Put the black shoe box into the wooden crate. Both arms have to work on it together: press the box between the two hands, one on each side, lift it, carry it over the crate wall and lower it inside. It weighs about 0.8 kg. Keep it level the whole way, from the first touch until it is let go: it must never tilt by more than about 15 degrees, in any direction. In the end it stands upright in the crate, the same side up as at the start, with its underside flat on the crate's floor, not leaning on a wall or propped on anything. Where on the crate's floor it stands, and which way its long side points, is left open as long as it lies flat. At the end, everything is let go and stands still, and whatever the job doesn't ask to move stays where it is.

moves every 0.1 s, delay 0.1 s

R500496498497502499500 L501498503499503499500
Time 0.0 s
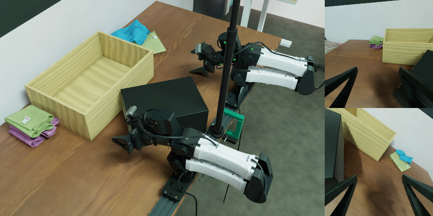C545 R534722540412539527509457590091 L468718440411525537539504592091

R500493497494504498500 L501497506499505497500
R500484494490509498500 L503493512498511494500
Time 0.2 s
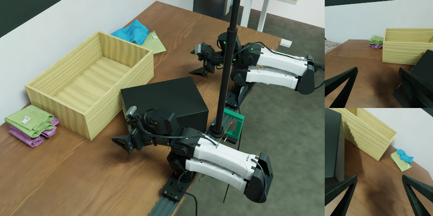C545 R534724539413541526508458590091 L468719440411526538540504592091

R500470494487514500500 L504485517497515494500
R500459493482521501500 L506473524497521494500
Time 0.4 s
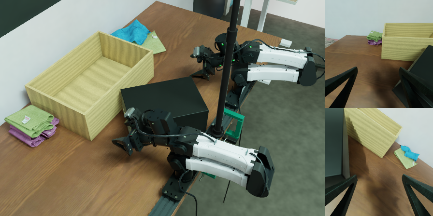C545 R534725536416548524505462592091 L468721441414533540543503590091

R501457495478528500500 L508470529497526494500
R500456490473534501500 L509470533497530492500
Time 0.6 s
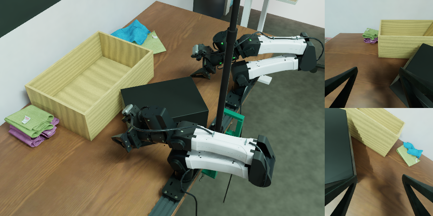C545 R535721532421556524507469595091 L469720443420540545550501587091

R497454486470538502500 L510470535497534492500
R494457482468540505500 L510469536497535492500
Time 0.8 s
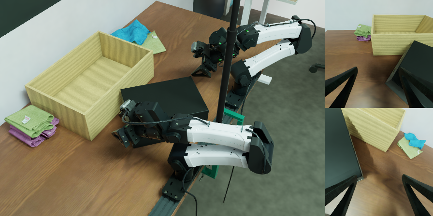C545 R536718529430566528516477596091 L470718447431548554560498580091

R492460479467539507500 L509469535498535494500
R492467472466539507500 L508468535499536494500
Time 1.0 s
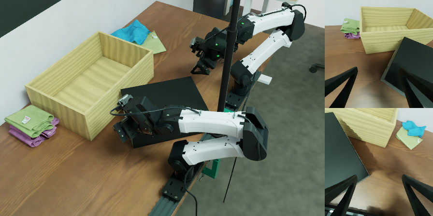C545 R537713526439572531532487594091 L471717451446557562571492570091

R492471465464538505500 L507468534499537494500
R491478461464536503500 L506469533500536494500
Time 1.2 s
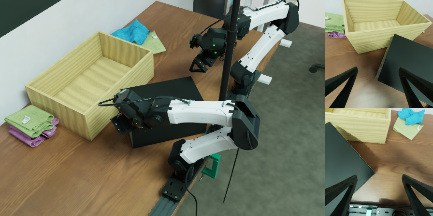C545 R537710522446578532548498588091 L473715456463564568580485558091

R493484458463534502500 L504471532501536496500
R495490455463532500500 L505474531501537496500
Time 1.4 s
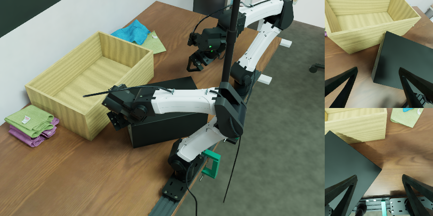C545 R535708516452583529562509578091 L474714460482569570586476545091

R497493453463531498500 L503476532502537496500
R498500454465528497500 L501484530503536496500
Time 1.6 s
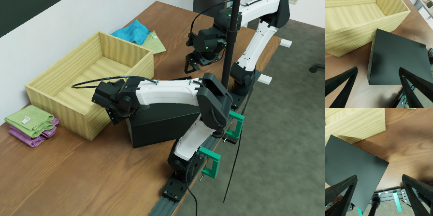C545 R535708510458588522574519565091 L476712463502572569590468531091

R499505456467526496500 L500492527505533497500
R499513464474520497500 L498503521506524501500
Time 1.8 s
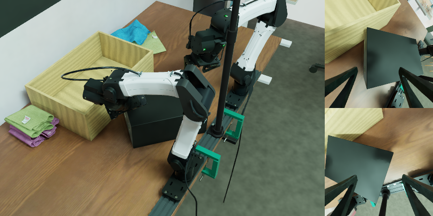C545 R535710505464592514583525550091 L477712467520572566590460516091

R498520470480514499500 L497511517508517504500
R501522482489508498500 L497508512507510505500
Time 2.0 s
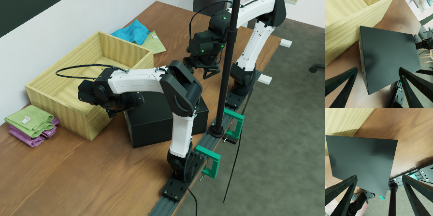C545 R534712499465593506587531538091 L477715469530571563590458506091

R504520490495504497500 L498507510507506504500
R501510493497502499500 L501504508506504502500
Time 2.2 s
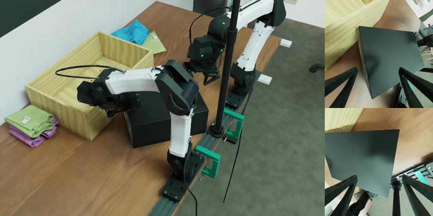C545 R535716497466594503589531532091 L476717470530571563592460502091

R500504495 L502501506505503501500
R499501496 L502498507505503501500
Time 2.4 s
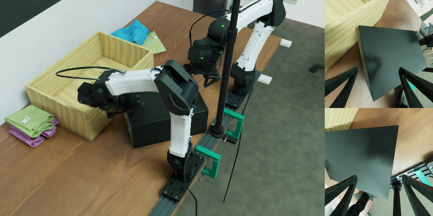C545 R535718497467595502590530531091 L476718470530571563592460501091

R499500496 L501497507505503501500
R499500496 L501496507505503501500
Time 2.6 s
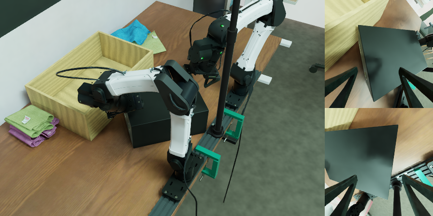C545 R535718497468595502590530531091 L476718470530571563592461500091

R499500496 L501496506505503501500
R499500497 L501497505504502500500
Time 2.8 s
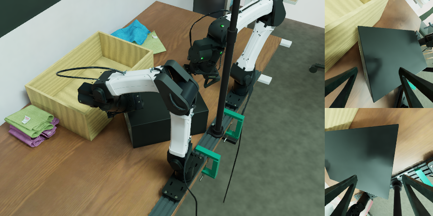C545 R535718496467594502590531530091 L476718471531570564592461499091

R500500498 L500498504
L500499503
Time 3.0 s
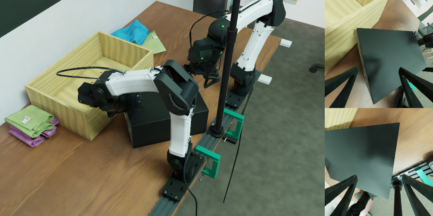C545 R535718496467594501590531530091 L476718471531569565592461497091

hold
hold
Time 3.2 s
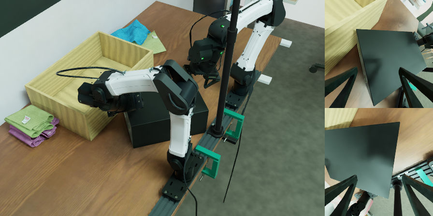C545 R535718496467594501590531531091 L476718472532568566592461497091

hold
hold
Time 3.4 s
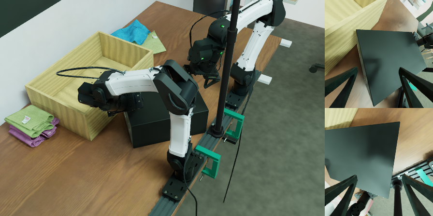C545 R535718496467594501590531531091 L476718472532568566592461496091

R500505497 L499505502
R501511495 L499511504
R501522497 L501522502
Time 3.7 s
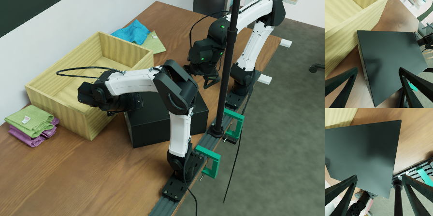C545 R535719495467594500590532531091 L476718473531568566593463496091

R499528500 L505531500498499497500
R499527503 L508529498497499496500
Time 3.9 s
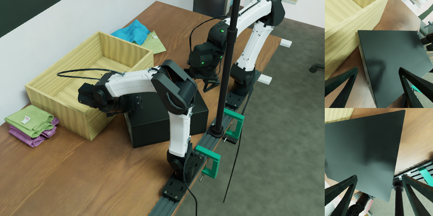C545 R535723494466594500590532531091 L475722474530568567593464495091

R500523504 L511524497497499495500
R497514503 L512515498497498496500
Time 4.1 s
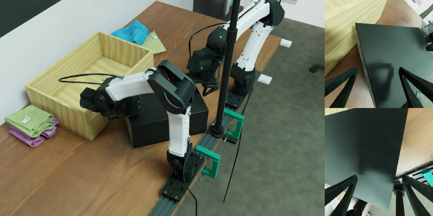C545 R535727494467594500590532531091 L476726474531568566593463494091

R494508503502501499500 L513510499498498496500
R488500501501501501500 L517503501499499495500
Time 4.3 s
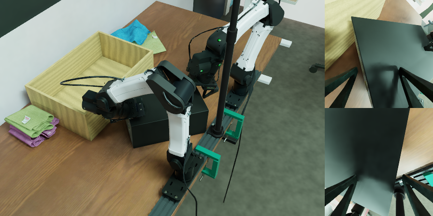C545 R535729494467594500590532531091 L478729474532568566592462495091

R483497499501501502500 L520499502499500495500
R476487498500502506500 L524494505501501494500
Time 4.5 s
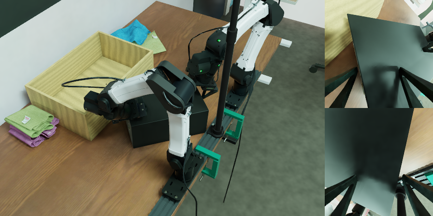C545 R534730493466594500590532530091 L480729474533567566591460495091

R471479498500503509500 L527489507503502492500
R474478500501500510500 L527488506504500491500
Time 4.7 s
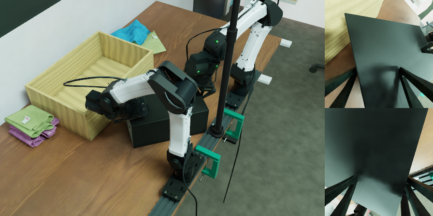C545 R532730492466594500590533530091 L480729475533568566592460495091

R473476501503498511500 L527487505506499490500
R471477503507492513500 L528487501506494489500
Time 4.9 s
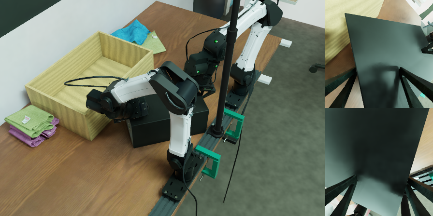C545 R532730492466594500590532530091 L481729475532568566592461496091

R469477506511486515500 L529486499507490488500
R468478508516481519500 L530486497507487487500
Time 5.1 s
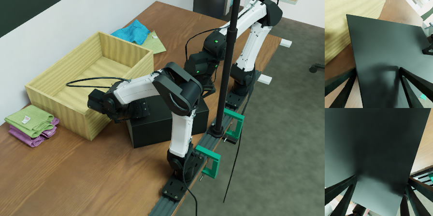C545 R532730492466594500589532534092 L481729474528568568593463499091

R467478510520479522500 L531486497507486486500
R468479512521477527500 L533485498508486485500
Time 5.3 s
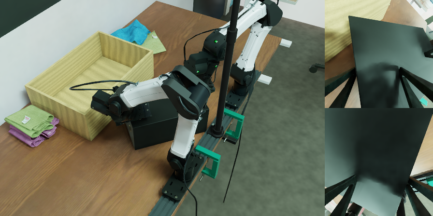C545 R531730493464593500584532543093 L481729472520568570593465507091

R468479514523476531500 L535485499509486484500
R469478514522474533500 L538485501510488483500
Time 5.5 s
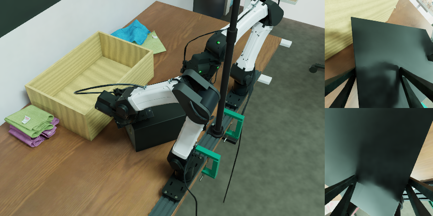C545 R530730493457590500575536555093 L481728470511569571593467517091

R470478514520474533500 L541485503511489482500
R469459511516476533500 L542468510516495483500
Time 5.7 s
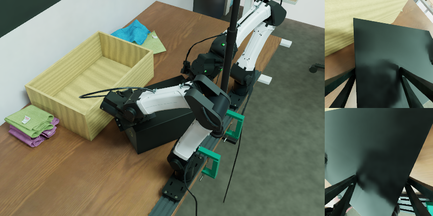C545 R528730494445584499562542567093 L481728467501570571591469529091

R468440506512478531500 L544451518521501485500
R471422500507480526500 L544433522522505487500
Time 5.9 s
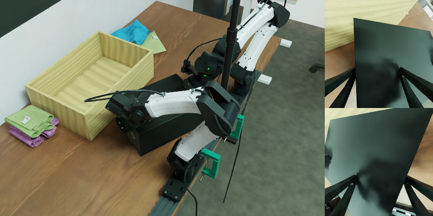C545 R526729497437577498550543575093 L482727465494571571587469538091

R475410494502480522500 L544421521522506489500
R478398487497480519500 L542410521521508490500
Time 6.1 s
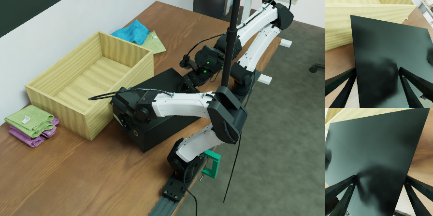C545 R524725502433574501543539581093 L484722465492570571584467542091

R479388480493479518500 L538403520521507493500
R482386476491479517500 L537400520521509494500
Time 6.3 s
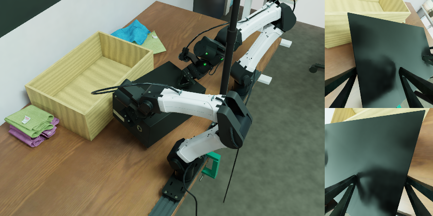C545 R523717505432574501540536584093 L486713464490570571582465546091

R486389473491479516500 L539401519521510494500
R488395471490479514500 L539405518520511494500
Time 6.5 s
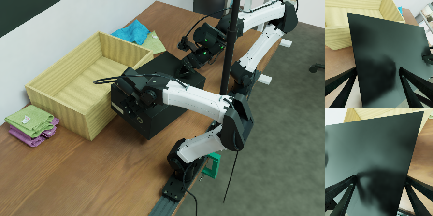C545 R521705506431573500537535586093 L487701464487569571580465549091

R490402469489479513500 L538409518520512494500
R491417467488480512500 L538423519519514494500
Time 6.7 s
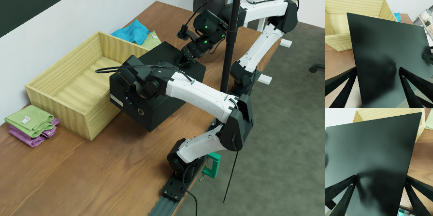C545 R520694507430572499534534587093 L488691464484569571579465551091

R493431466488481511500 L537435520519515494500
R495447465488481510500 L537451520519516494500
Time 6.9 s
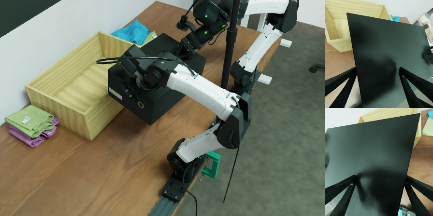C545 R520686507429571499533534588093 L488683464483569571578465553091

R496457464487482510500 L537461520519517494500
R497463464487482509500 L538465519518517494500
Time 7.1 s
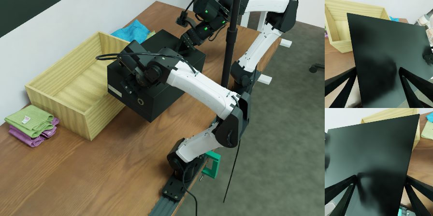C545 R519683508429570499532534588093 L487681464482568571577465553091

R497464464487482509500 L538465520518518494500
R497464464487482509500 L538465520519518494500
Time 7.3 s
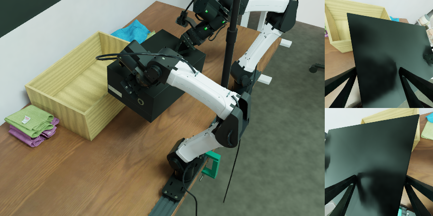C545 R519683508429570499532534588093 L487681464482569570577465554091

R497464464487482509500 L538464520519518494500
R497464464487482509500 L538464520519518495500
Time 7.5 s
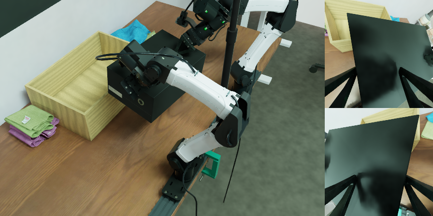C545 R519683507429571499532534588093 L487681464482569570577465554091

R497464464487482509500 L538464520519518495500
R493464466487482509500 L534464523519518495500
R488463467487481509500 L530464525519518494500
R477462472487480510500 L520463532519518494500
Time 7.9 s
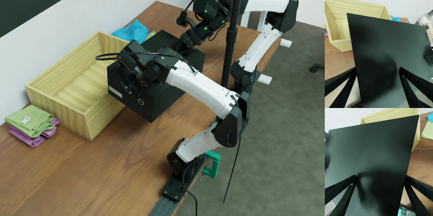C545 R519683508430571498532534588093 L487681464483570570576465554091

R468460476488479511500 L512462538520517495500
R459458480489476513500 L503460545521517496500
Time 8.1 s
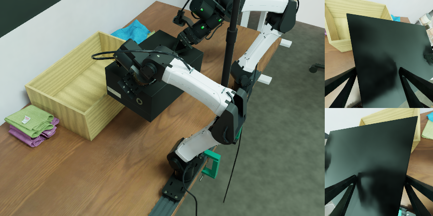C545 R515684510430572498533535588093 L484682466484570569576464554091

R453458480489474514500 L499460548520517496500
R447456482489472515500 L495459552520517496500
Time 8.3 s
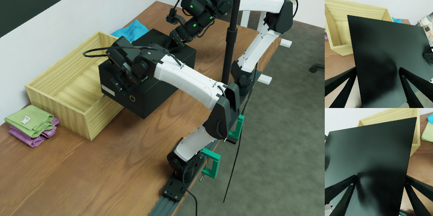C545 R509684514431572498534535587093 L478682470483570570576464555091

R443454482490470516500 L492459555520517497500
R440453481490469517500 L491459558520517497500
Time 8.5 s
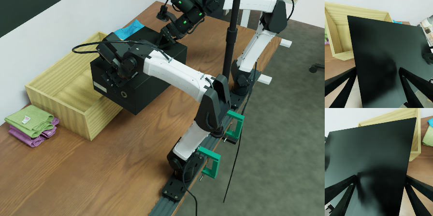C545 R500684519431572497533535588093 L470682474482569570575464555091

R439452479490468518500 L492458560520517497500
R439450476490468519500 L493458562520517497500
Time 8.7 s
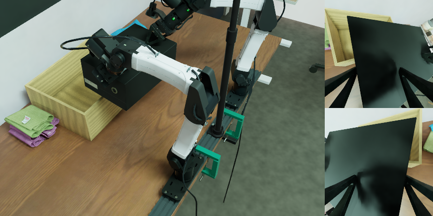C545 R490685525431572496531535588093 L461682480481569570575464555091

R439449474490467519500 L493457564520518498500
R440448470490467520500 L495456565520518498500
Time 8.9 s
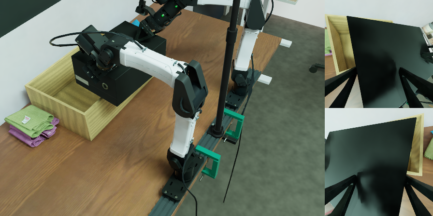C545 R480685531431572494529536589093 L452682485480568570574463556091

R442446467490467520500 L498456566520519498500
R447446461490467519500 L503456564519519498500
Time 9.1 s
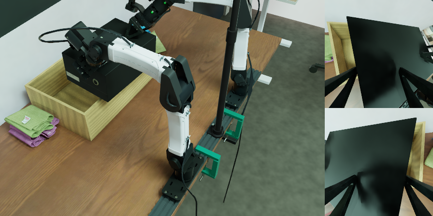C545 R470686537430571493527536589093 L442682490479567571574463557091

R451446457490468519500 L508455564519520498500
R459455451490469518500 L516464561518521497500
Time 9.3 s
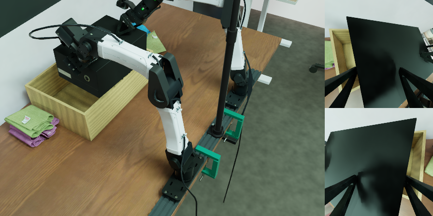C545 R461685542429570492525536590093 L434682495478567571573463557091

R465465446489469517500 L523473558517521496500
R475478439489470516500 L533487552517521496500
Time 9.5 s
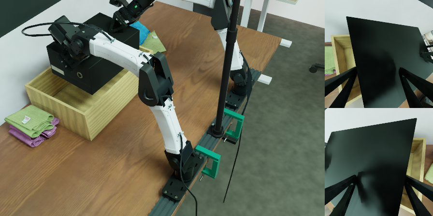C545 R455686546429569491524536590093 L428683499478566572573463557091

R481486435489470516500 L539496549517522497500
R489499431489470516500 L547510544517522496500
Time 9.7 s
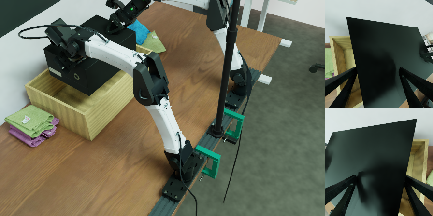C545 R451690548428568491523536590093 L424687501476565572574464557091

R496516427488470512500 L554524540515522493500
R500517424488470511500 L558526538514522493500
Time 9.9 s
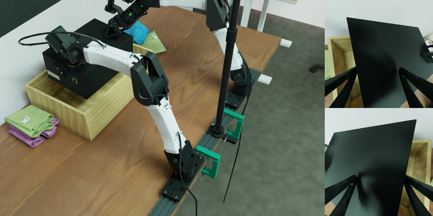C545 R449699550427568491522536591093 L422697502476565572574464557091

R499506424488471514500 L557515538516522495500
R495492427489472517500 L554502541518522497500
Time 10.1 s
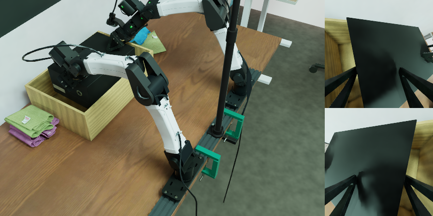C545 R450712549429570490523536590093 L423710502478567571572462558091

R494488427489472516500 L553497541518522497500
R493478427489472516500 L552488542517522497500
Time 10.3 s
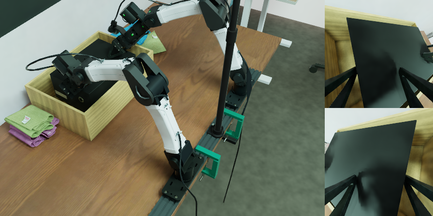C545 R450720549428569490522536591093 L423718501478567571573463558091

R491472428489472515500 L551482542517522496500
R491477429488473512500 L550486542515522494500
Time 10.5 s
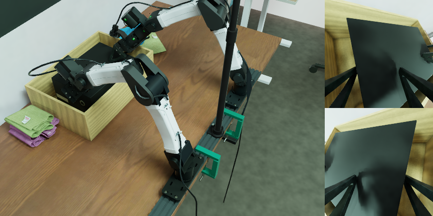C545 R451724548428568489521537591093 L424722501477566572573463557091

R492486429487473509500 L550495541514521491500
R493490429487474507500 L551498540512520489500
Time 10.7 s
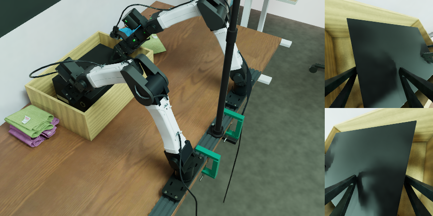C545 R451725548428568489521537591093 L424723501477566572573463557091

R494492429486474506500 L551499539512520488500
R493488429486474507500 L552495539511520488500
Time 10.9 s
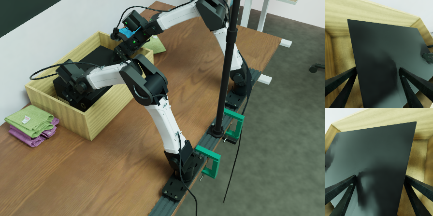C545 R452727548428569489521537591093 L424725501477566572573463557091

R493487429486474507500 L552495539511520489500
R493487429486474507500 L552495539512520489500
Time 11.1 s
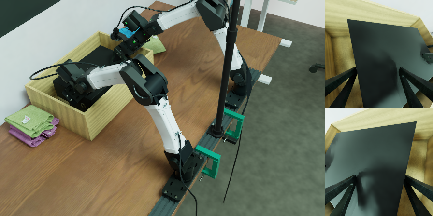C545 R451727548428568489521537591093 L424725501477566572573463557091

R493487429486474507500 L552495539512520489500
R493487429486474506500 L552495539511520488500
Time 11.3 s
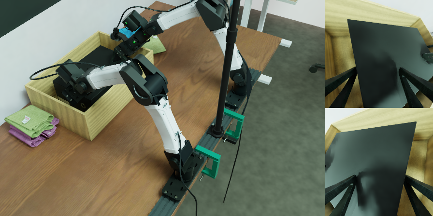C545 R451727548428568489521537591093 L424725501477566572573463557091

R494487429486474506500 L552495538511520488500
R494487429486474506500 L552495539511520488500
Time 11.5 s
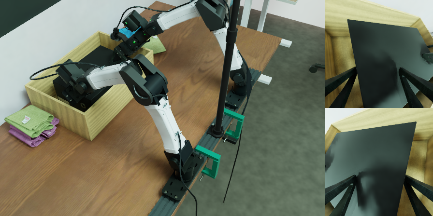C545 R451727548428568489521536591093 L424725501477566572573463557091

R493487429486474506500 L552495539511520488500
R494487441488478505500 L542494532509516490500
R495487454491482504500 L532494524507512492500
R497490470494487503500 L521497515504507494500
R498494485496492502500 L509501505501502496500
R499492493498495502500 L503499500500500497500
R501491501499497501500 L497498494499498498500
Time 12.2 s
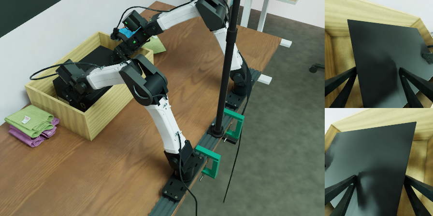C545 R451727548428568489521536591093 L424725501477566572573463557091

R499481502499496502500 L496488495
R498470502499496503500 L493477497501498500500
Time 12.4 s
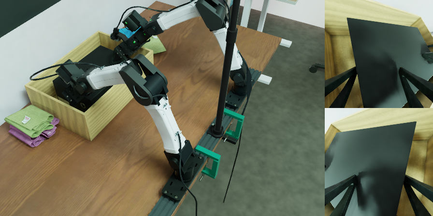C545 R452727548428569489521537591092 L425725501478567571573462558091

R499456501500497504500 L493460497502499502500
R499442501501497506500 L495449496502499503500
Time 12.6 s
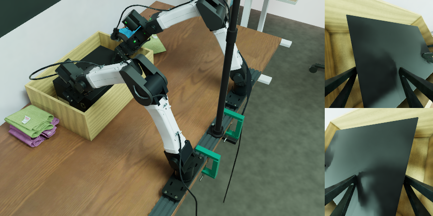C545 R453727548431571487521537590092 L425724500480568570572461558091

R506431501501497508500 L500441490503499504500
R512423502502498509500 L503435484503499506500
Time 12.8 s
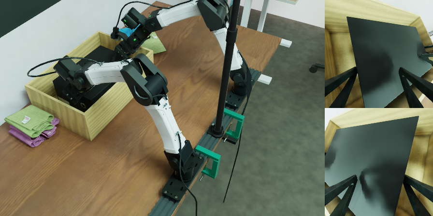C545 R454724547433573486522538590092 L426721500482570569571460558091

R517428503502498509500 L505436478503499506500
R519437505502499508500 L504442476503498507500
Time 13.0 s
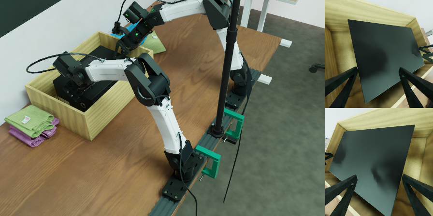C545 R457717546432572485521538590092 L428715498483570569570459558091

R513454506502499507500 L500458482503498506500
R506466505502499507500 L497471489502498506500
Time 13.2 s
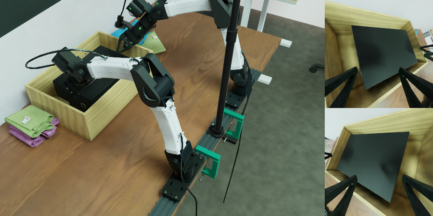C545 R460711546431571485521538590092 L429709495482569570571459558091

R502474505502498506500 L497480493501499505500
R501477504502499505500 L496481493501498504500
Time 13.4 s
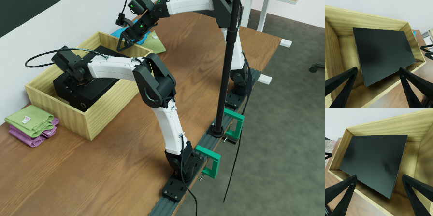C545 R460709547431571486520538590092 L429707494482568571571460557091

R501477505502499505500 L496481493501498504500
R501477505502499505500 L496481493501498504500
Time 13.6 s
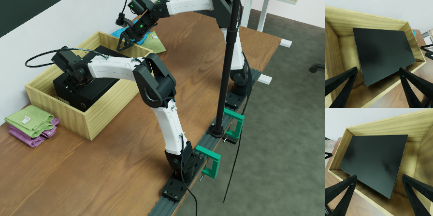C545 R460709547431571486520538590092 L429707494482568571571460557091

R501478504502499505500 L496481495501498504500
R499480503501499505500 L497484497501499504500
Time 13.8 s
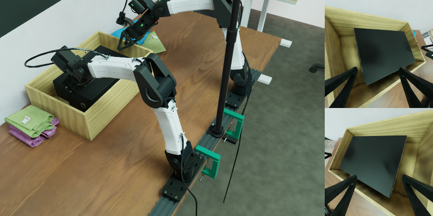C545 R461707547430570486520538590092 L429706493481568571571460558091

R499487500501499503500 L498492498
R499496500 L498500498
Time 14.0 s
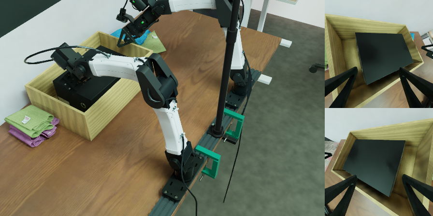C545 R461703548428568486518538591092 L429702493479567572572461557091

L498503499
R500502500 L499503499
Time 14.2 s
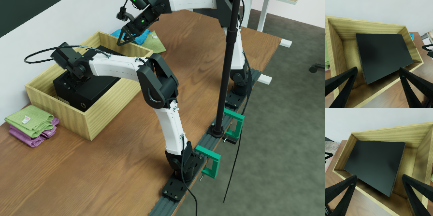C545 R461703548427567486517538591092 L429702493479566572572461557091

R500502500 L499503500
R500502500 L499503500
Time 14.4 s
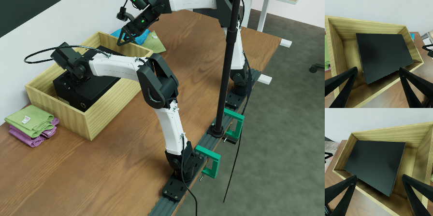C545 R461703548428567486517538591092 L429702493479567571572462558091

L499503500
L499503500
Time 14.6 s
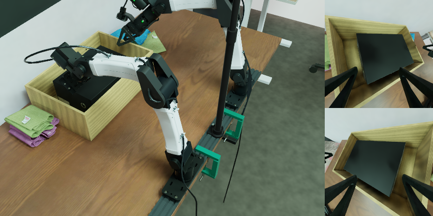C545 R461703548428568486517538591092 L429702493478567571572462558091

L500503500
L500503500
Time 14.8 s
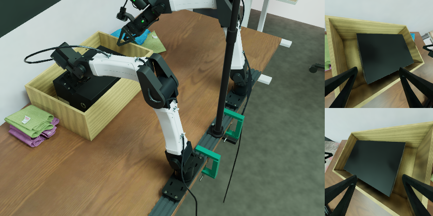C545 R461703548428568486517538591092 L429702493478567571572462558091

L500503500
L500503500
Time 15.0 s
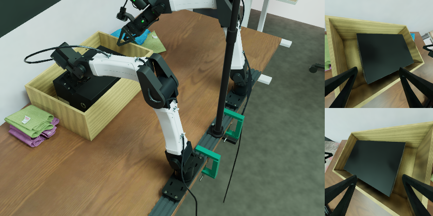C545 R461703548428568486517538591092 L429702493478567571572462558091

L500502500
L500502500
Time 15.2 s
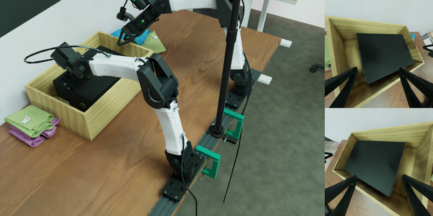C545 R461703548428568486517538591092 L429702493478567571572462558091

L500502500
L500502500
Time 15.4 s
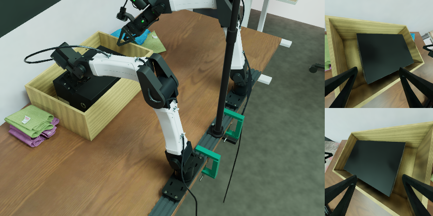C545 R461703548428568486517538591092 L429702493478567571572462558091

L500502500
L500502500
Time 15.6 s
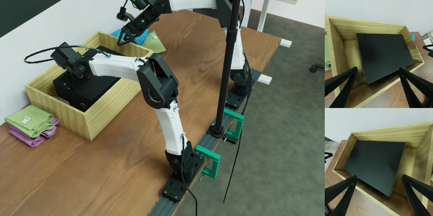C545 R461703548428568486517538591092 L429702493478567571572462558091

L500502500
L500502500
L500502500
L500502501
L500502501
L500502500
done
